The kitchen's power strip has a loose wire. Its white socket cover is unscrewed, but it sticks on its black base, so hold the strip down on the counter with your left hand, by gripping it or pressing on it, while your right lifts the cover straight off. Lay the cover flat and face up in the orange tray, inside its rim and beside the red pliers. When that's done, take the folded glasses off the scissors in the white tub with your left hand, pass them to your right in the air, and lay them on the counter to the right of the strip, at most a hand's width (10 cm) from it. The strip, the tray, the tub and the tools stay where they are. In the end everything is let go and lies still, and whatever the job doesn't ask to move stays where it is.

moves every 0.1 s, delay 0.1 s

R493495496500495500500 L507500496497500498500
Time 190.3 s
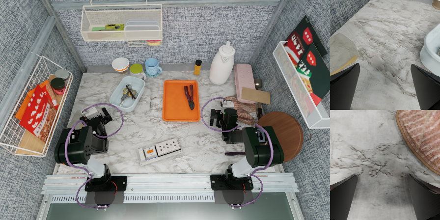C558 R576731386503551586600499497085 L401715385460514590591493541085

R485490492499490499500 L513500491494499496500
R470480482499478498500 L527499482487498492487
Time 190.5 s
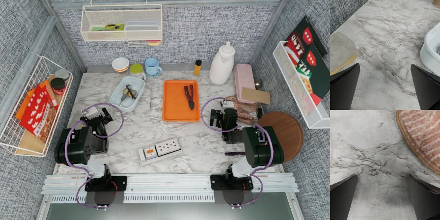C558 R575732386502552586600499498085 L402716384460516590591494541085

R456469476499469497500 L535497473483497489487
R443468468498460496500 L544503464475495485480
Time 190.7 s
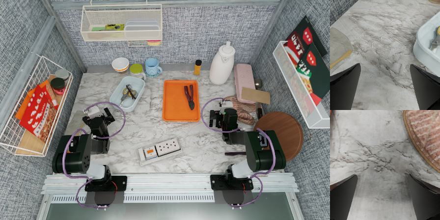C558 R572728384496551586600499506085 L407714382463520591592492539078

R437474462496455495500 L546510458468493483488
R435483459493453495500 L548518451461491482481
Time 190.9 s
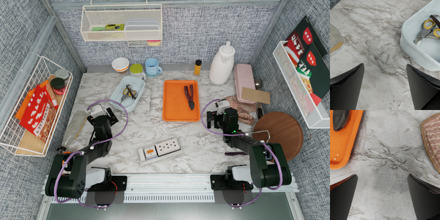C558 R566723381485550585598498519085 L414711380466525591592488538070

R434483460493452495500 L549524443457490483488
R434482462495451495500 L551521436455489483481
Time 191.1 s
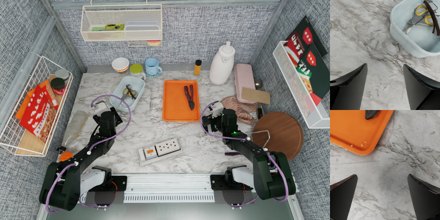C558 R555721373464554576589497545085 L425711376470543585591485539056

R434481461497451496500 L551515433457489483488
R436485460498451496500 L549513433457488484481
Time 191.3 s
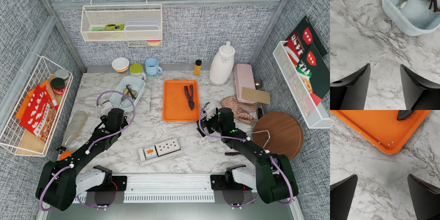C558 R548719370453557567580497559085 L432712371474556579590484541049

R436487459498451497500 L546513432458488484488
R437490460497451497500 L546510434459489484481
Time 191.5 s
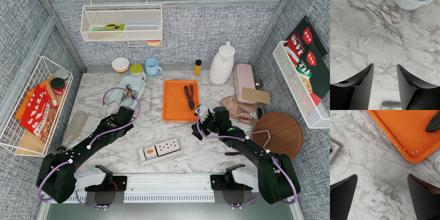C558 R536717362437559550560496580085 L445713362479575563587485546035

R438492459497451497500 L549506437461490483488
R439491459497452498500 L552501440463491483482
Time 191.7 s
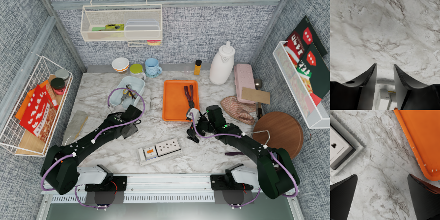C558 R527717357429562533539497592085 L453714354483586548585488552024

R440490458497452499500 L554499443464492482489
R445490461497456499500 L549497449468492484489
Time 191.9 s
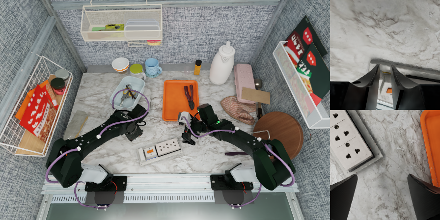C558 R520717353425564519523498597085 L459715349488592536583489555018

R451490463497459500500 L543495455471493486495
R464492469497468500500 L532494465477494489491
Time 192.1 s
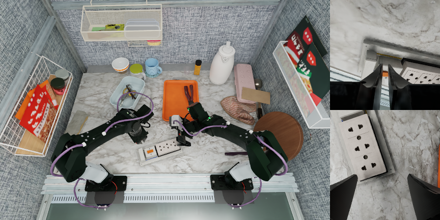C558 R509716347424565497496500600085 L469716341496598518580492559006

R474492475497475501500 L525493472482495492500
R486492482498484502500 L514493482488497495500
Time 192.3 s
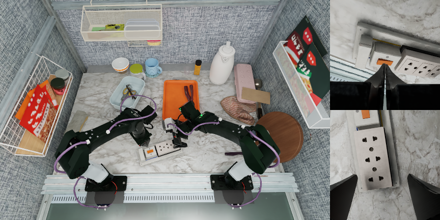C558 R504716343427566485481501598085 L474716337502600509578493562000

R492491487498490502500 L507492488492498497500
R495491491498493502500 L503493492495499499500
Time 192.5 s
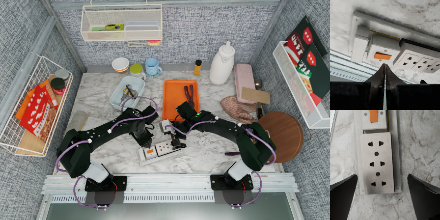C558 R502716341428567480474501597085 L476715335505600504577494563000

R494490493498495503500 L501493494496499500500
R493490494498496503500 L500493495497499500500
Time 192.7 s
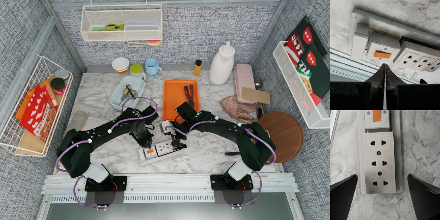C558 R503716341429567479473502596085 L476715334505600503577494564000

R493490495498496503500 L500494496497499501500
R494492496499497503500 L499495496
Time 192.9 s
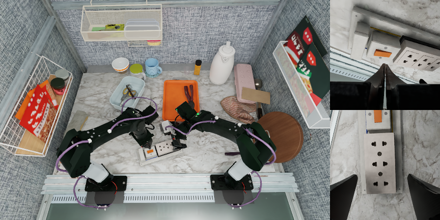C558 R502716340428566478472502596085 L477715334505600503577494564000

R496494497499498502500 L499497497
R499499497 L498500497
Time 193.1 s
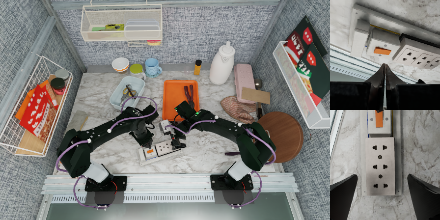C558 R501714340428565476470502595085 L477714334505600502576495564000

L499500498
hold
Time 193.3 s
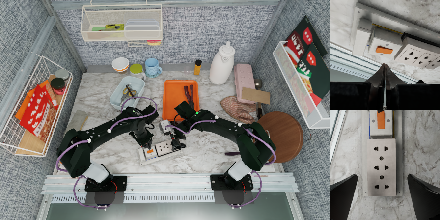C558 R501714339428564475470502595085 L476714333505600501576496565000

hold
hold
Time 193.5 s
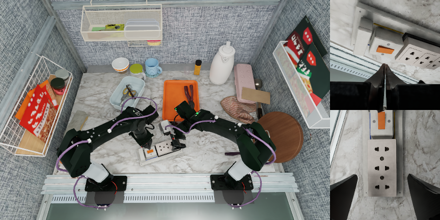C558 R501714339428564475469502595085 L476714333504600500576497565000

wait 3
R495507498 L503509500
R489514495500499500500 L505517499
R488525494 L504525498
R491536496 L501531498
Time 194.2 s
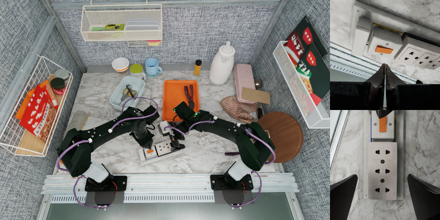C558 R499715338428564474467502595085 L477715333504600500577496564000

R497536499 L498529499
R500530502500503499500 L498525501
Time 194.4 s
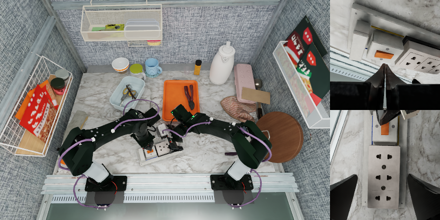C558 R497719337428564472466503594085 L477719332504600500577497564000

R499518504502503500460 L499517502
R500511504502503500460 L498513501
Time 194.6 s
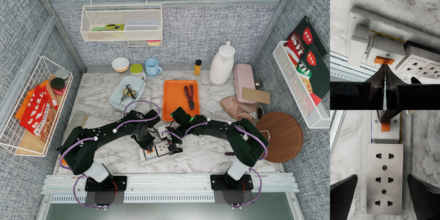C558 R497723337428564472466503594080 L478721332504600500577497564000

R501508502501502499470 L498509499
R502508502501502499485 L496508498
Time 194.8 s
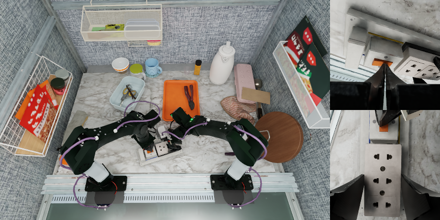C558 R497723337428564473467503594060 L478722333505600501577496564000

R502508502501502499485 L495509497
R502508501501502499485 L495509497
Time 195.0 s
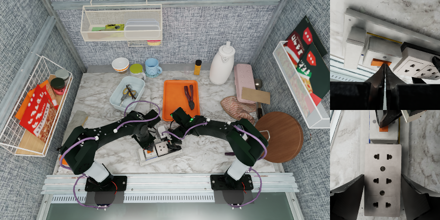C558 R497724337428564473467503594060 L478722333505600501576495564000

R502508502 L495508497
R502508501 L495508497
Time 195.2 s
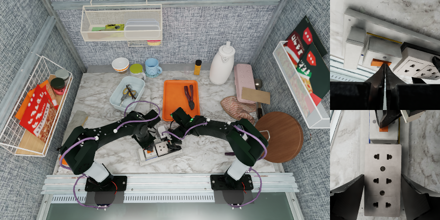C558 R497724337428564473467503594060 L478722333505600501576495564000

R501502501 L495508496
R500497501 L495508496
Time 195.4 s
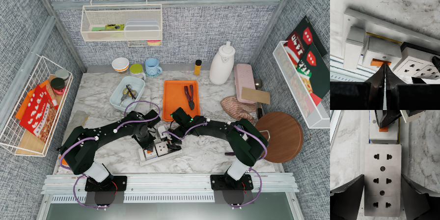C558 R497724337428563473467503594060 L478722333506600501576495564000

R500491501 L495508496
R499484500 L495508496
R501470505 L495508496
R503456510 L495508496
R503457510 L495508496
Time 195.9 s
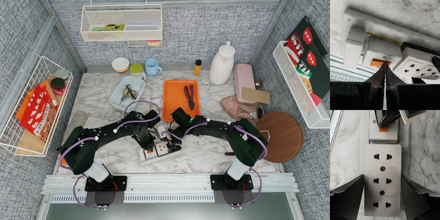C558 R497723337429565473467504594060 L479722333506600501576495564000

R500461509502501503490 L493508497
R499469508504500505490 L493508497
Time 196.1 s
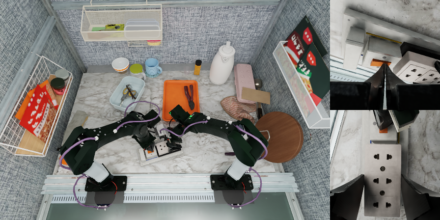C558 R498721337431567472468507594060 L479722333507600501576494564000

R502478505502500504490 L492508497
R502483504501500503490 L493508497499500503500
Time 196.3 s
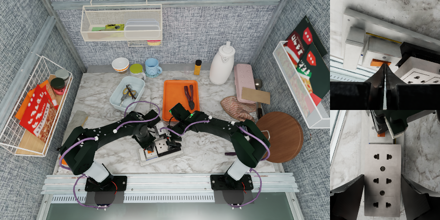C558 R497717338430566473468504595060 L479722333507600501576494564000

R501483505501500503490 L492508497499500503500
R500484504502500503490 L492508497499500503500
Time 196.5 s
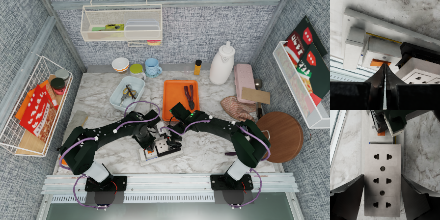C558 R497716338430566473468505595060 L479722333507600501576494564000

R499487501502499503490 L493508497499500503500
R500494499 L493508497499500503500
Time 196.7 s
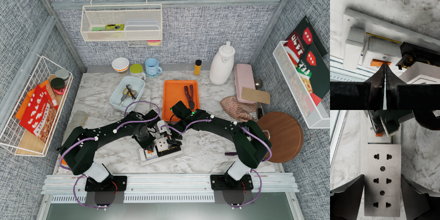C558 R497714339429565474469503595060 L479722333507600501576494564000

L492508497499500503500
R500503500 L493508497499500503500
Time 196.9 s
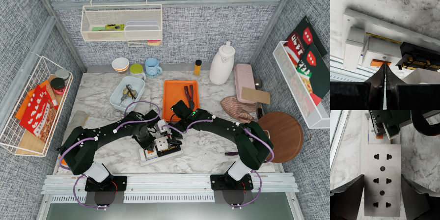C558 R497712339428564474468501595060 L479722333508600501576494564000

R500503500 L493508497499500503500
R500503501 L493507497499500503500
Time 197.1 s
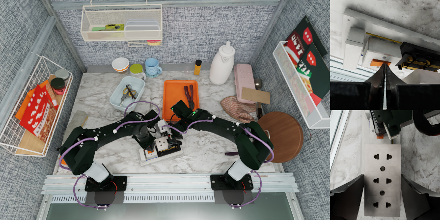C558 R497712339428564474468501595060 L479722333508600501576493564000

R500503501 L493507497499500503500
R500503501 L492508497499500503500
R500503500 L492508497499500503500
R500503500 L493508497499500503500
R500503500 L492508497499500503500
R500502500 L492508497499500503500
R506501508499506499490 L492497497499500503500
R513500516499511499490 L492487497499500503500
R526498534499522499490 L477469503499500504514
R536496546500532499490 L463451510500501503505
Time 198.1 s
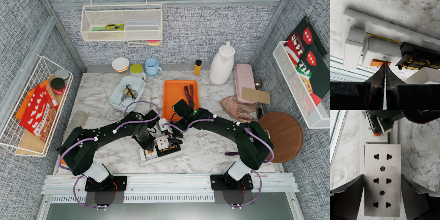C558 R499712342427564477472502596060 L479722333507600501576494565000

R537497556501541499490 L456448535505502503507
R532497560502545499490 L454454555509505503500
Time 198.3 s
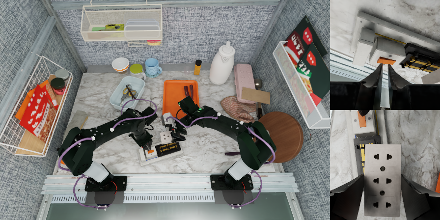C558 R504712349424564487487504599060 L474717335505600499574496567006

R519500561502546499490 L458473569511508505508
R512504564501548499490 L462490576511510507506
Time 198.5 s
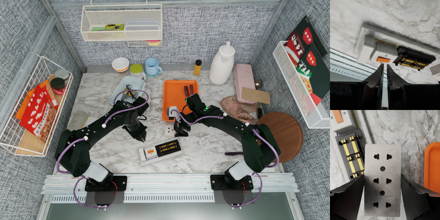C558 R509711357424564503506503600060 L468710344506600504573493568006

R508507566502550499490 L467500581512511508510
R507511568501552499490 L470500587515511507507
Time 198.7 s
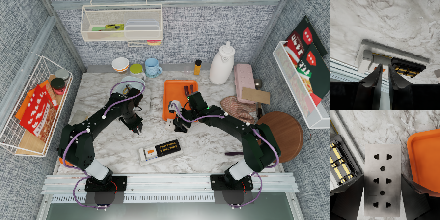C558 R510711363425565514521503598060 L463709352504600506573493568010

R507512570501554499490 L472496594518511506511
R505507572503555500490 L472493598520510506507
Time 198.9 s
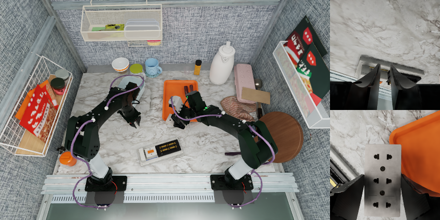C558 R511715373433567532546504589060 L458712366501600509576494565017

R503497577506555501490 L472493599520510507510
R501492577508555502490 L471494598519509507506
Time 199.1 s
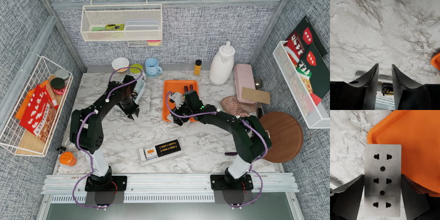C558 R512719381445570545566504575060 L454713380499599516578491562022

R501491574509555502490 L471494597519509507511
R504494571508555501490 L470493597519508507507
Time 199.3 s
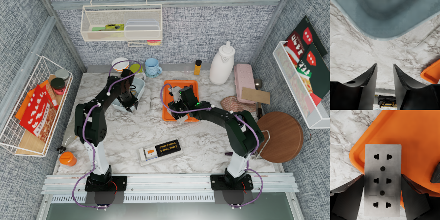C558 R511719392457570557581503559060 L451714393498598522580488559028

R507496563507551500490 L471492589518507507509
R510497555506548499490 L473490582517506507505
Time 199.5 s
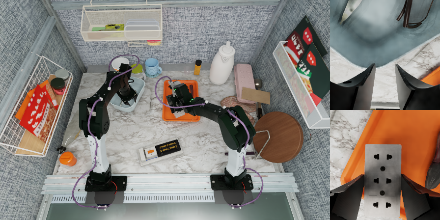C558 R510719402470569566592502539060 L447716406497596528581486556033

R513498539505540499490 L478488563514506506506
R513498527504533498490 L482487549512505506500
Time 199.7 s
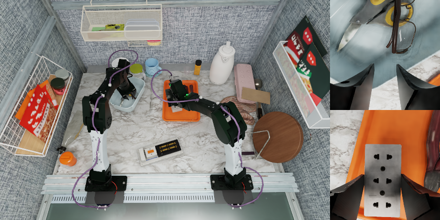C558 R510720411484568572598502521060 L444717418496594534583484554037

R512497513503523497490 L487486530509504505500
R509495506504516497490 L490485519507503504500
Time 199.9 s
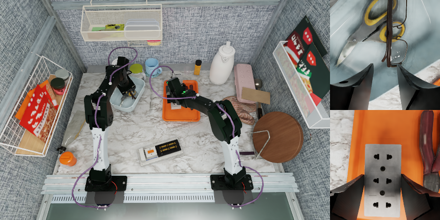C558 R511720415491568573599502510060 L443718423496593536584484552039

R507495502504510497490 L492485512506502503500
R505495501504508497490 L492485512506501503500
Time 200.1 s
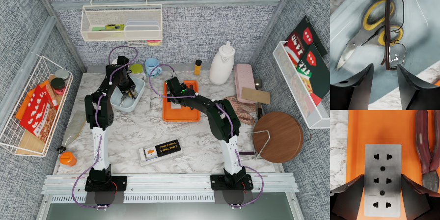C558 R512721416496568573600502503060 L443718425495593537584484551039

R504494502504507497490 L492485511506501503500
R504494502504507497490 L492485511506501503500
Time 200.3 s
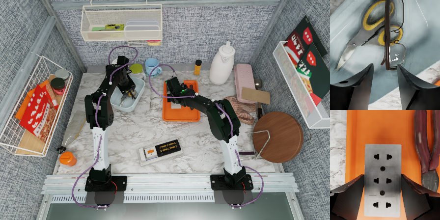C558 R512721416498568573600501502060 L442718425495592538585484550039

R503494503504505498490 L492487510505500502500
R503494504504504498490 L494489509504500501500
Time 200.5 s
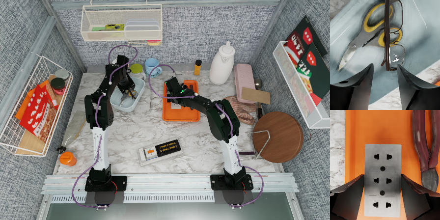C558 R512720415500568574600500500060 L442716426494592539585484550039

R504496504503503499490 L497493506503500501500
R503496504503502499490 L499497503
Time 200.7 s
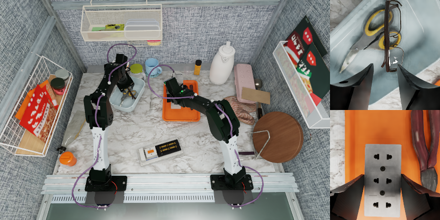C558 R512720415501567574600500499060 L441715427494591541585484550039

R501497503 L501502500
R499498502 L502502499
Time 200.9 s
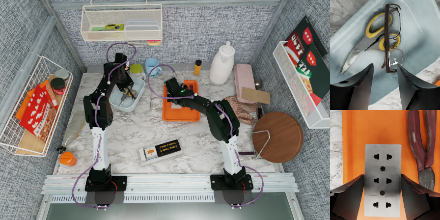C558 R514720416504566575600498497060 L440714428493590542585483549039

R498498502 L502502499
R498498501 L502502499
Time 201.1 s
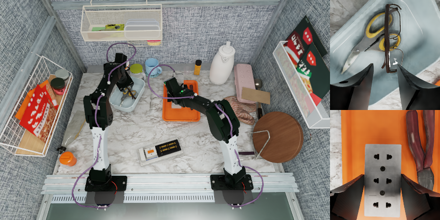C558 R514720416504566575600498496060 L440714428493590542585484549039

R498499501 L502502499
L502502499
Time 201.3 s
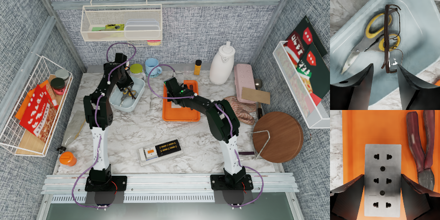C558 R513719416504565576600499496060 L440714428493590543585483549039

L502502498
L502502498
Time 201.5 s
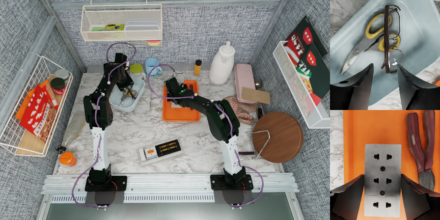C558 R513719417504565576600499496060 L440714428493590543585483549039

L502502498
L501502498
R500501498 L501502498
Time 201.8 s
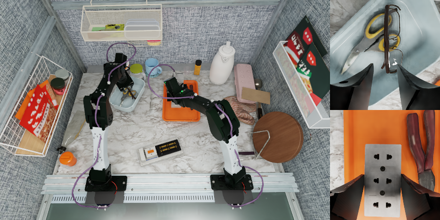C558 R513719417504565576600499496060 L440714428493590543585483549039

R500501498
R500501498
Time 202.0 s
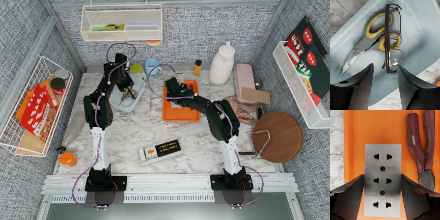C558 R513719417504565576600499496060 L440714428493590542585484549039

hold
hold
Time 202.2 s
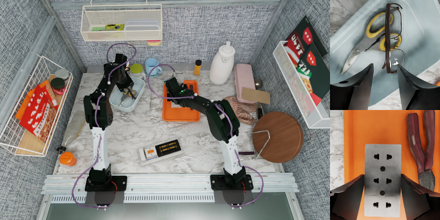C558 R513719417504565576600499496060 L440714427493591542585484549039

R500501498
R499510498
R498519497
R498528497
R499534497
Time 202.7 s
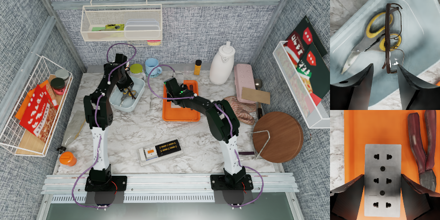C558 R513720416503564577600499496060 L440714427493591542585484549039

R499534499
R500533499
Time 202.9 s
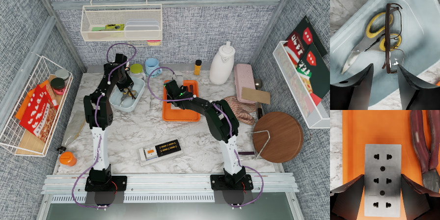C558 R513722416503564577600499497060 L440714427493591542585484549039

R500524500 L505507508500499498500
R500516500 L510516515499499498500
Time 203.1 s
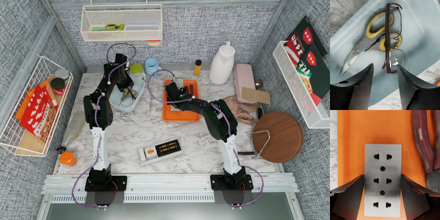C558 R513727416503565576600499497060 L440714427493591542585484549039

R500511500 L510526521
R501512498 L508536522
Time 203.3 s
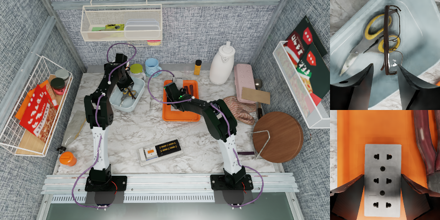C558 R512728416503564577600500497060 L440716430493590543585483550039

R502513497497500499516 L505535514497500498500
R502513497497500499516 L502526513
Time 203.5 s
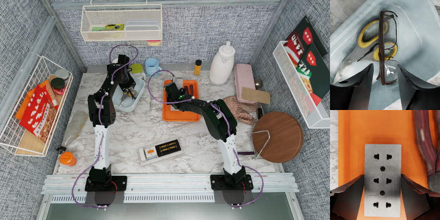C558 R512728417502563577600500497060 L441722432493591540585484550039

R502511497497500499514 L503509513502500498500
R502508497 L504500512504500498500
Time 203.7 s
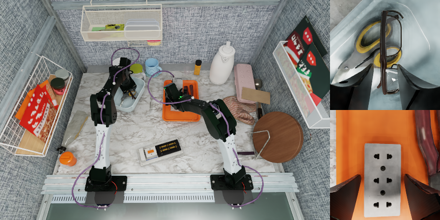C558 R512729416503564577600499497074 L442727432493592538585486550039

R501493498 L504496510504500498500
R501479499 L503497509503500498500
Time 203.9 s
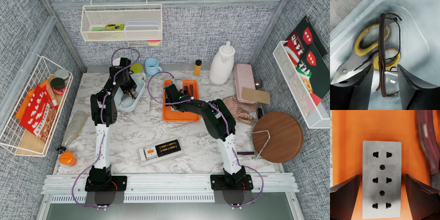C558 R513731416503565576600499497074 L442727433493592539585485550039

R500456498 L503497506
R499433497501500501500 L503498505
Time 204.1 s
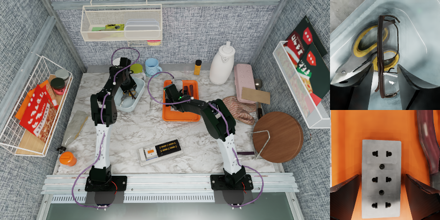C558 R513731415503566575600498497074 L442727434493591540585484550039

R491419478506493502500 L503498505
R483410459513486505500 L502500503
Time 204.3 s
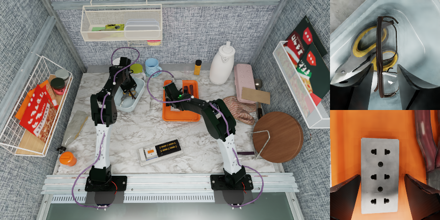C558 R513728414504568574600496497074 L442726434494591541585484550039

R475421437517478507494 L501502501
R470439426519473507494 L501505499
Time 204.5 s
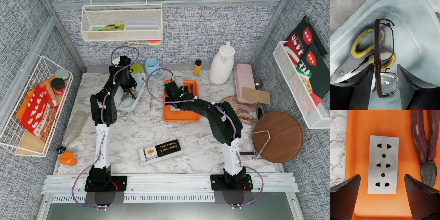C558 R511717407498564577600498504074 L442725435494590542585482550039

R467454427521472507492 L500504499
R466461431522472508500 L500503499
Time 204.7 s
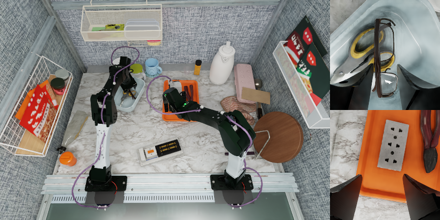C558 R507710393486559580598499518069 L442726435494591542585482550039

R467460440522474509495
R469456448521477510500 L499498499
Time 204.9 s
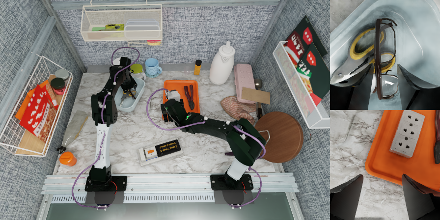C558 R504710383477555580596499529066 L443727435494591541585483550039

R475457465518483510500 L499497499
R481462475515488509500 L499497499
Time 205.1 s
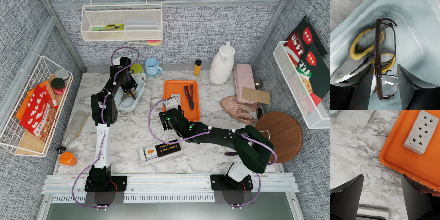C558 R499706371462547580590498544064 L443727435494591541585483550039

R489470490510493507500 L499498499
R494477497507497505500 L499497499
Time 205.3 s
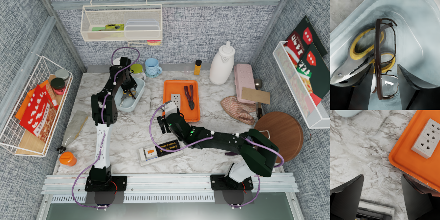C558 R496703367455541579587498550064 L443727435494591541585483550039

R497480502505499505500 L500498499
R498481502505500504500 L500498499
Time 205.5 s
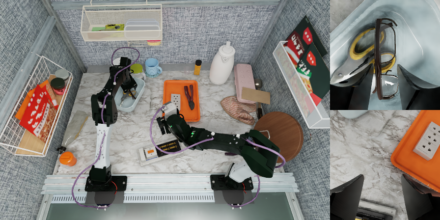C558 R496703366454540579586498551064 L443727435494591541585483550039

R498482502504500504500 L500498499
R499483501504500504500 L500498499
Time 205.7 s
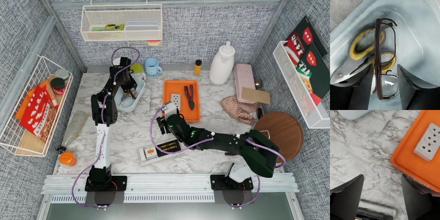C558 R496702366454539580586498551064 L443727435494591541585483550039

R499484501504500504500 L500498499
R499487501503500503500 L500498499
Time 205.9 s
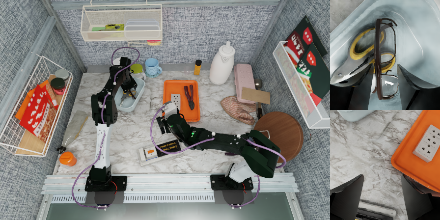C558 R495700367453537580586498551064 L443727435494591541585483550039

R500494501 L500498499
L500498499
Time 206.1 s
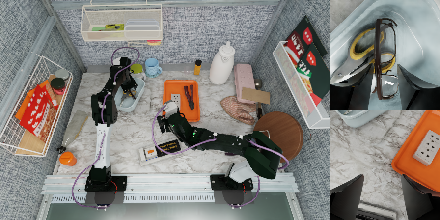C558 R495698367452534581586500551064 L443727435494591541585483550039

R501503500 L500498499
R501503500 L500498499
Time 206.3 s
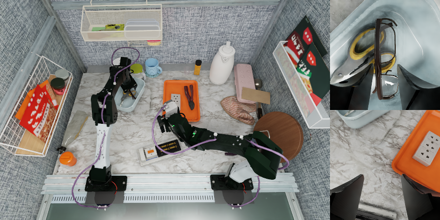C558 R495697367452534581586500551064 L443727435494591541585483550039

R501503500 L500498499
R501503500
R501503500
R501503500
R501503500
R501503500
R501503500
R500503500 L500500499500500500460
R500503500 L500501500500500500460
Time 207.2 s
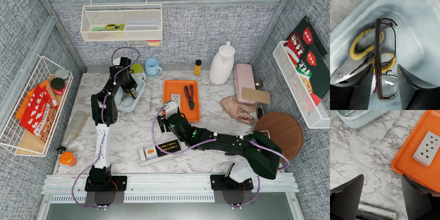C558 R495697367452534581586499551064 L443727435494591541585483550033

R500503500 L500500500500500500473
R500503500 L499501501500500500477
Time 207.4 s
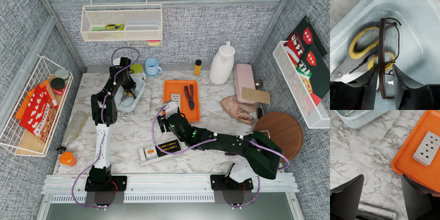C558 R495697367452534581586499551064 L443727435495591541585482550024

R500503500 L499501501500500500477
R500503500 L499501501500500500477
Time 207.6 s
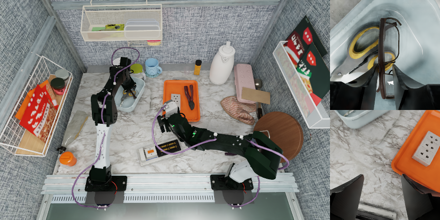C558 R495697367452534581586499551064 L443727435495591541585482550024

R500502500 L499492501
L499482501501500499490
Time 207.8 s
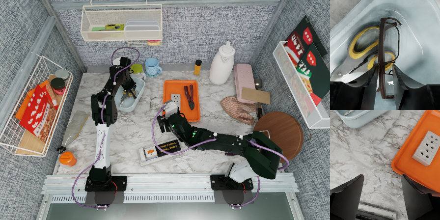C558 R495698367452534581586499551064 L443727435495591541585482550024

L500460501505500495490
L500442504510500490490
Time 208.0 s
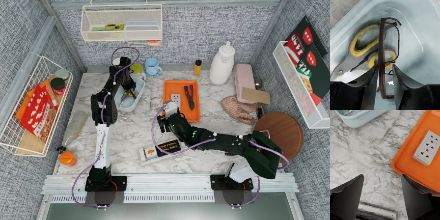C558 R495698367452534581586499551064 L443726434495592540585483550024

L506426497513500487490
L510415491515499485490
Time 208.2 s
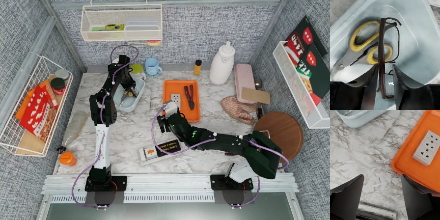C558 R495698367452534581586499551064 L443723434497591541585480550024

L527438469509499491490
L545466454504500497490
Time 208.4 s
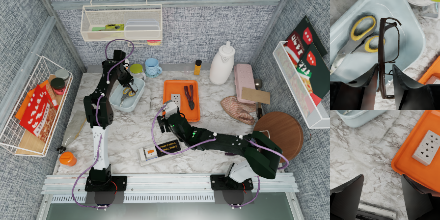C558 R495698367452535581586499551064 L444706431504587548582470548024

L557496441498500503490
L567509439495500507490
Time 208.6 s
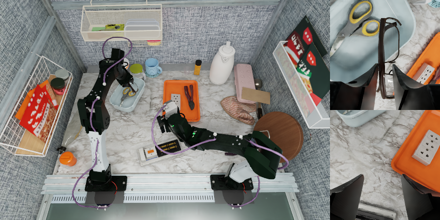C558 R495698367452535581586499551064 L449699422506587549582468548024

L562510442496498509490
L552506444497495510490
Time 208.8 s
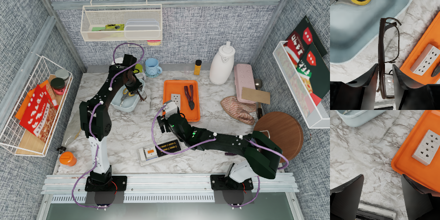C558 R495698367452535581586499551064 L463701410506589545585472545024

L541505446497493511490
L534504449497493511490
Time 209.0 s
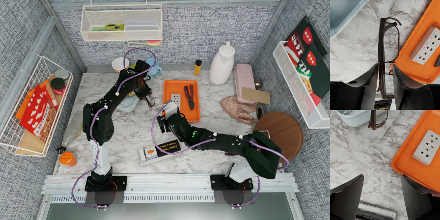C558 R495698367452535581586499551064 L473701400503590543587476544024

L522505462497493509490
L512508472497493509490
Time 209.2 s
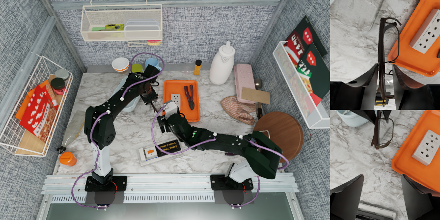C558 R495698367452535581586499551064 L481700391500591542587479544024

L499508486498493507490
L493506495499493506490
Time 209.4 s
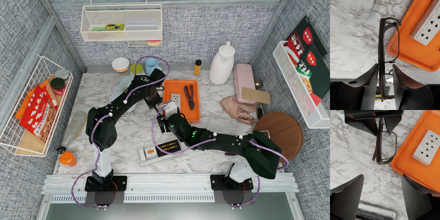C558 R495698367452535581586499551064 L484701387499591540587481545024

L492506500500495505490
L492505502501496505490
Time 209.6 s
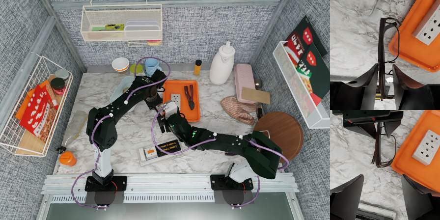C558 R495698367452535581586499551064 L484701386496592539586483548024

L493505503501497505490
L493505502501498505490
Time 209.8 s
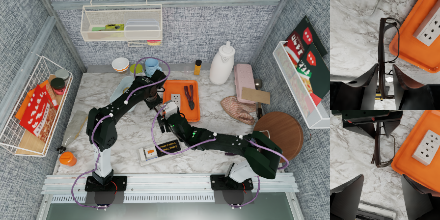C558 R495698367452535581586499551064 L484701386495592540586483549024

L495505501500499504490
L496505501
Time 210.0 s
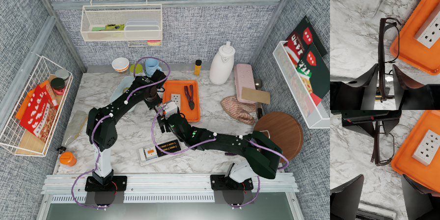C558 R495698367452535581586499551064 L483701386493591540586484549024

L498504501
L500504500
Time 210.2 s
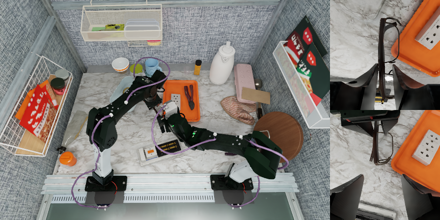C558 R495698367452535581586499551064 L482701386492591541586485550024

L501504500
L501504500
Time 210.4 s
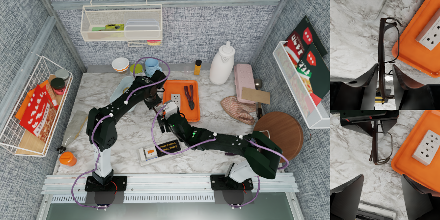C558 R495698367452535581586499551064 L482701386491591541586486550024

L501504501
L501504501
L501504501
L501503500
L502503500
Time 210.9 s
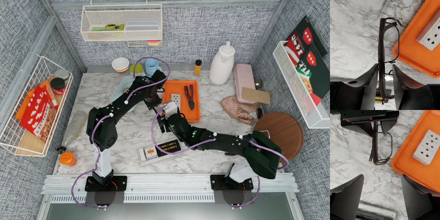C558 R495698367452535581586499551064 L482702386491591540586486550024

hold
hold
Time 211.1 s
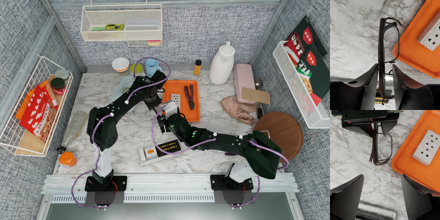C558 R495698367452535581586499551064 L482702386491591540586487550024

hold
hold
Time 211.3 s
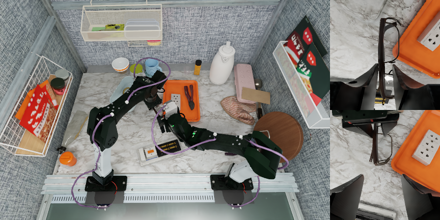C558 R495698367452535581586499551064 L482702386491591540586487550024

hold
R495502508
R490504515502500500500
R484506524
R480503530504500501500
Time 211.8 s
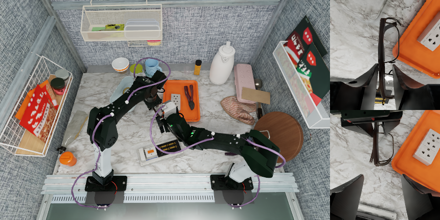C558 R494701368453536580586498551064 L482702386491591540586487550024

R482495531505500503500
R483489529505499504500
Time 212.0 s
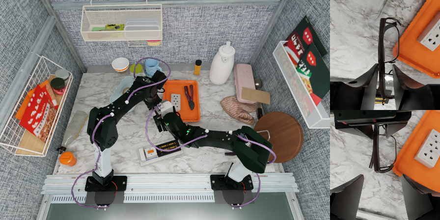C558 R491703372454537581586496551064 L482702386491591540586487550024

R488487519504499505500
R491487512503498504500
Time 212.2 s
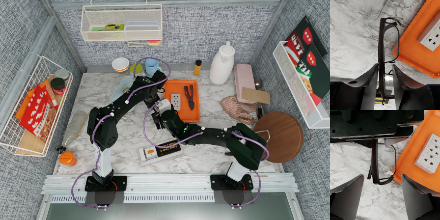C558 R489704375455536582586496550064 L482702386491591540586487550024

R495489507503498504500
R497491506502498503500
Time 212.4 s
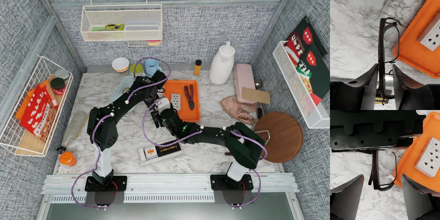C558 R489703376454535582586496550064 L482702386491591540586487550024

R497491506502499503500
R497492506502499503500
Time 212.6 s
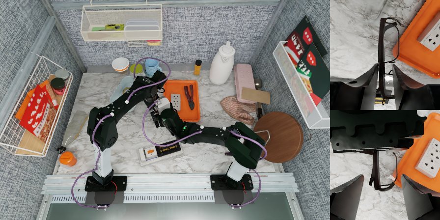C558 R488702376454535582586496550064 L482702386491591540586487550024

R497492505502499503500
R497494503
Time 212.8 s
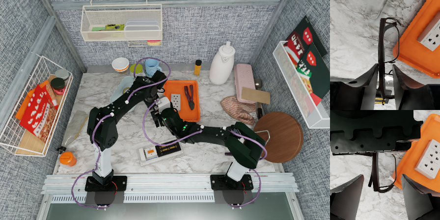C558 R488702377454534582586496550064 L482702386491591540586487550024

R498497501
hold
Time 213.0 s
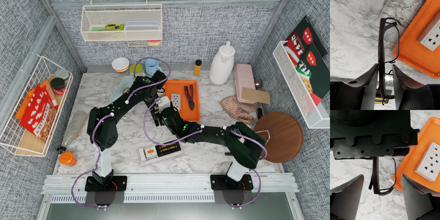C558 R488701377452532582586497551064 L482702386491591540586487550024

hold
hold
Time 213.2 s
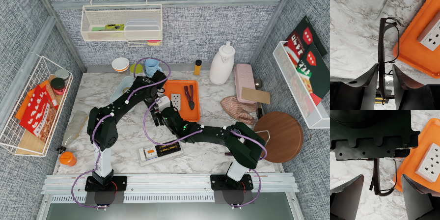C558 R488700377452532582586498551064 L482702386491591540586487550024

hold
R503501501500500499460
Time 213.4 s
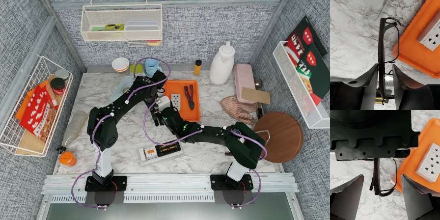C558 R488700377452532582586498551064 L482702386491591540586487550024

R505501502500500499460
R504501502500500499460
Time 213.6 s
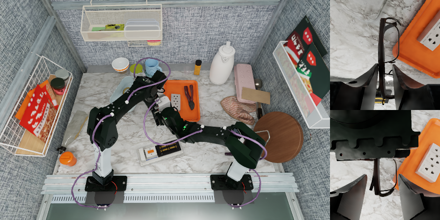C558 R488700377452532582586498552052 L482702386491591540586487550024

R506502503500502499473 L497500498
R505502502500501499474 L496500497
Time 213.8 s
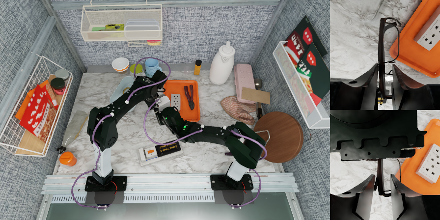C558 R487700378451532581585498552026 L483702387493591541585484550023

R505502502500501499475 L496500497
R505501502500501499475 L496500497
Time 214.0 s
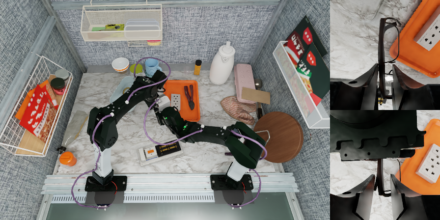C558 R487700378451532581585498552026 L483702387493591541585484550023

R505502502 L497500497
R505501501 L497501497
R505502501 L497500497
R504502501 L497500498
R504502501 L497500498
R504502501 L497500498
R504501501 L498500498
R504502501 L498500498
R504501501 L498500498
R504502501 L498500498
R504501501 L498500498
R504502501 L498500498
R504502501 L498500498
R504502501 L498500498
R502502499 L498500498499500501525
R499502498 L498500498499500501525
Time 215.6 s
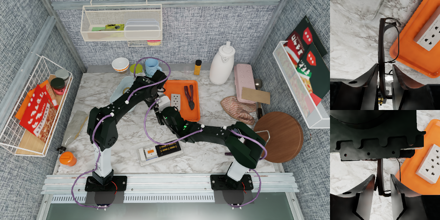C558 R487700378451532581585498553026 L483702387492591541585485550024

R499502498 L498500498499500501523
R496500496 L502499504
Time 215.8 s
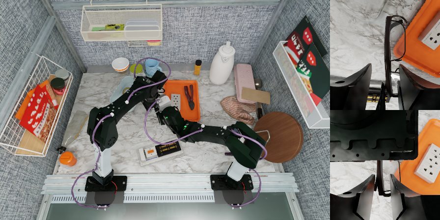C558 R488701378451532581585497552026 L482702385491592539586488549046

R500507490 L501490509502498498500
R504513484 L498482513502498498500
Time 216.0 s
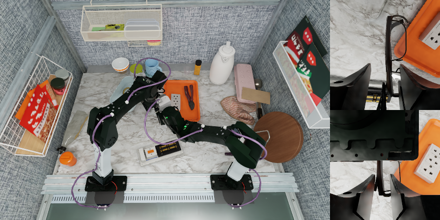C558 R488701378451532581585497552026 L482702385491592539586488549048

R522517470499507501490 L482474516505498498513
R536515457499512502490 L465472518507498498513
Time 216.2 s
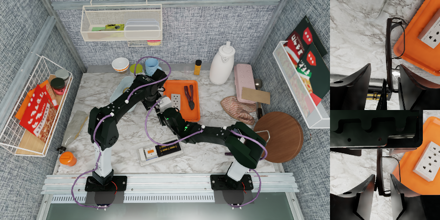C558 R491704377454534582586495550025 L481699386490592538587489548049

R546502447501517506490 L450477518509498497527
R548491441503520510490 L444474516513498496519
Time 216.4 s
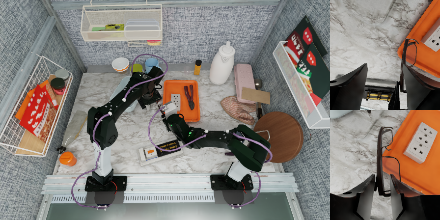C558 R499710374460537584588491546025 L478698387489592537587491549059

R555493440503523510490 L457474514515499494520
R563503441501526508490 L473476517516501493508
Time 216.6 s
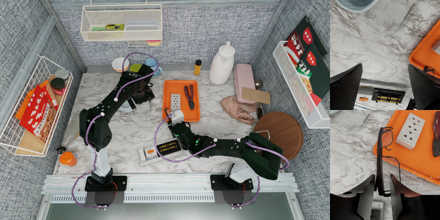C558 R509707363467532589593493537025 L464696387485592537586493551077

R564517444499526505490 L494484520514502493506
R565527447498526503490 L504492519511501493500
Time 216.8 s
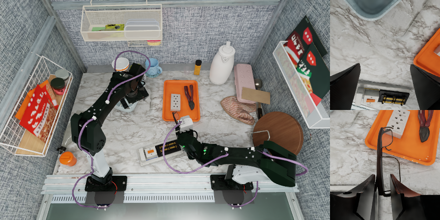C558 R517706354476529592596497526025 L458692387486590541586491550083

R551544461498521500490 L509495518510500493500
R540556473499516498490 L510495517509499492500
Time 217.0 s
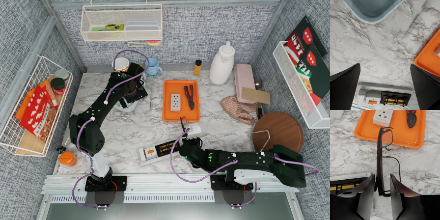C558 R525709347485530594599500516025 L457692387486590542587491549083

R527555486500510498490 L510494516509499492500
R513546491501505501490 L510493516509499492500
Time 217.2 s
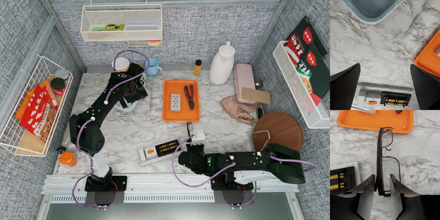C558 R532718343494532595600496508025 L458692387486590542587490548083

R499528494502502506490 L509493515509499493500
R490518496503500508490 L507491514508499494500
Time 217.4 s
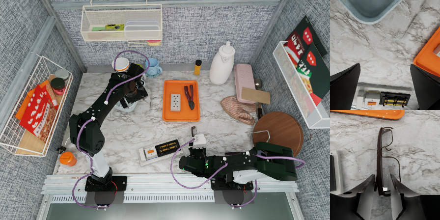C558 R536726342498533594599491505025 L458693388488589543587489548083

R487509496503499508490 L506490513508498495500
R489503496503499507490 L504492511506498496500
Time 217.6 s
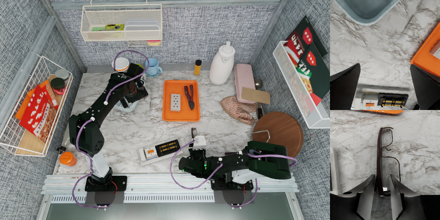C558 R536729343499532595600493504025 L459692389490589545587486548083

R490501494502498505490 L503495507504499498500
R492501494501498503490 L501499503
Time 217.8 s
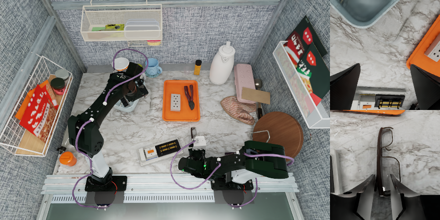C558 R535729343498531595600496503025 L460691391491587549586482547083

R494502494501498502540
R495502494501498502540
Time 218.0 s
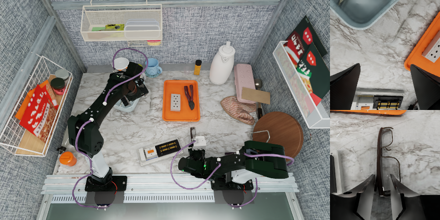C558 R535729343498531595600497503026 L460691392492586550586481547083

R496502495501499501536 L499502498
R498501497 L499502498
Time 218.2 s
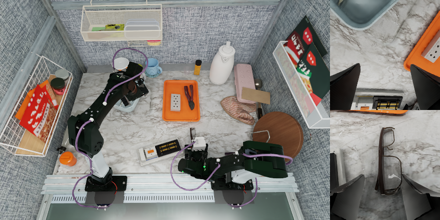C558 R534729342496531595600498505063 L460691392492586550586481547083

R500494499 L499501499
R501486500
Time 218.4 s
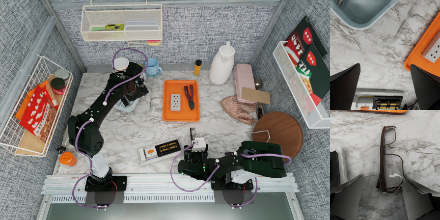C558 R533729342496530595600498505064 L460691392492586550586481548083

R500475500500500499506
R497466500500500500506
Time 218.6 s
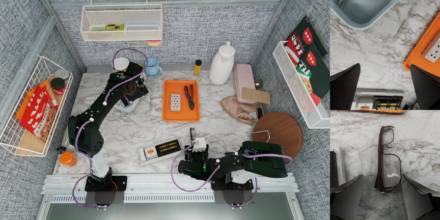C558 R534729341497530595600498504064 L460691392492586550586481548083

R496457500500500500515
R499454500500499498511
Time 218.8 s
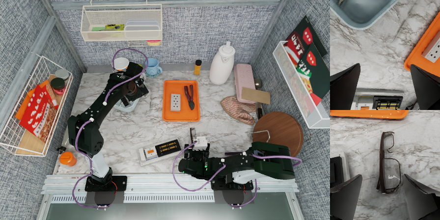C558 R534725342496530595600500504069 L460691392492586550586481548083

R503462500499499496512
R505470499499499494505
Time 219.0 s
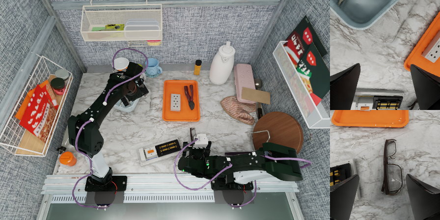C558 R532717342495529596600504504080 L460691392492586550586481548083

R505483499499499492500
R504491500499499492500
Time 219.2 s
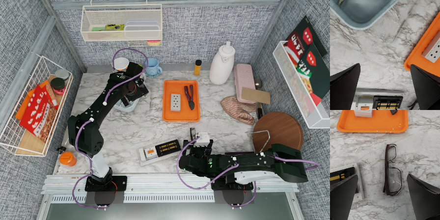C558 R532712342495529596600504504084 L460691391492587550586481548083

R503494500499499494500
R501494500499499496500
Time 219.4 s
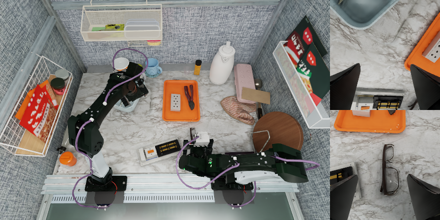C558 R533712341496530595600501504084 L460691391492587549586481548083

R499493500500499497500
R498492501
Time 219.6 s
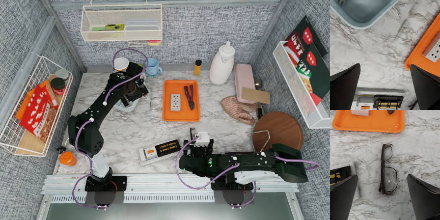C558 R534712341496530595600500504084 L460691391492587549586481548083

R498493501
R499495500
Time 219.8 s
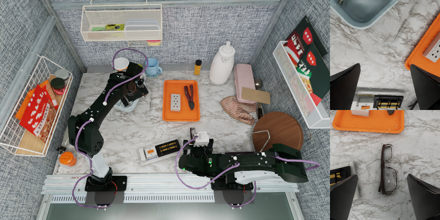C558 R533712341496530595600499504084 L460691391492587549586481548083

R500498500
hold
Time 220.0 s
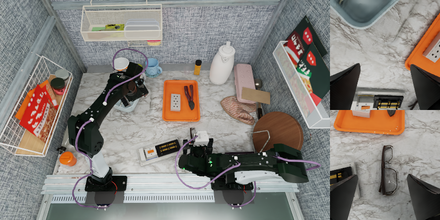C558 R533711341496530595600498505084 L460691391492587549586481548083

hold
hold
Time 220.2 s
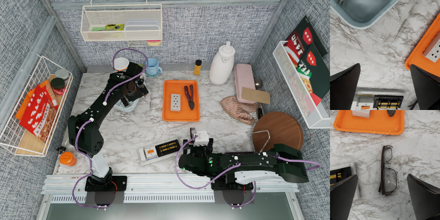C558 R533711341496530595600498505084 L460691391492587549586481548083

hold
hold
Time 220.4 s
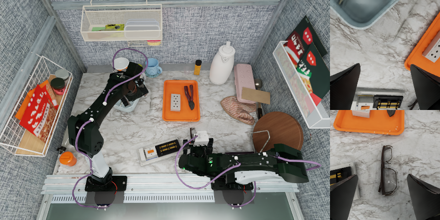C558 R533711341496530595600498505084 L460691391492587549586481548083

hold
hold
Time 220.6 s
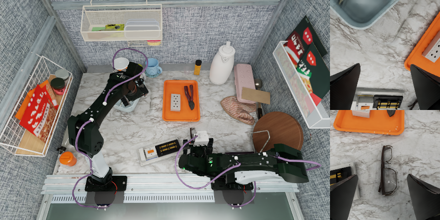C558 R533711341496530595600498505084 L460691391492587549586481548083

hold
hold
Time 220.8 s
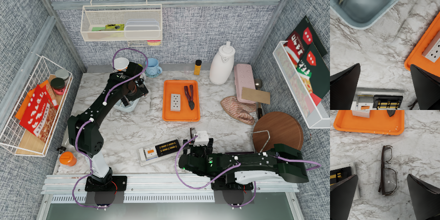C558 R533711341496530595600498505084 L460691391492587549586481548083

hold
hold
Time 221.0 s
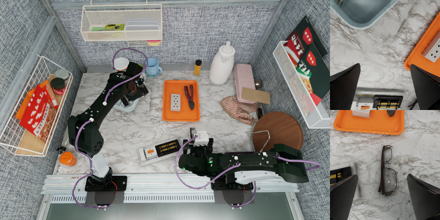C558 R533711341496530595600498505084 L460691391492587549586481548083

hold
hold
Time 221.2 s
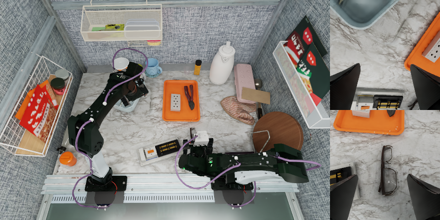C558 R533711341496530595600498505084 L460691391492587549586481548083

hold
hold
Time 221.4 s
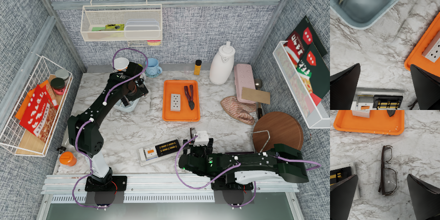C558 R533711341496530595600498505084 L460691391492587549586481548083

done
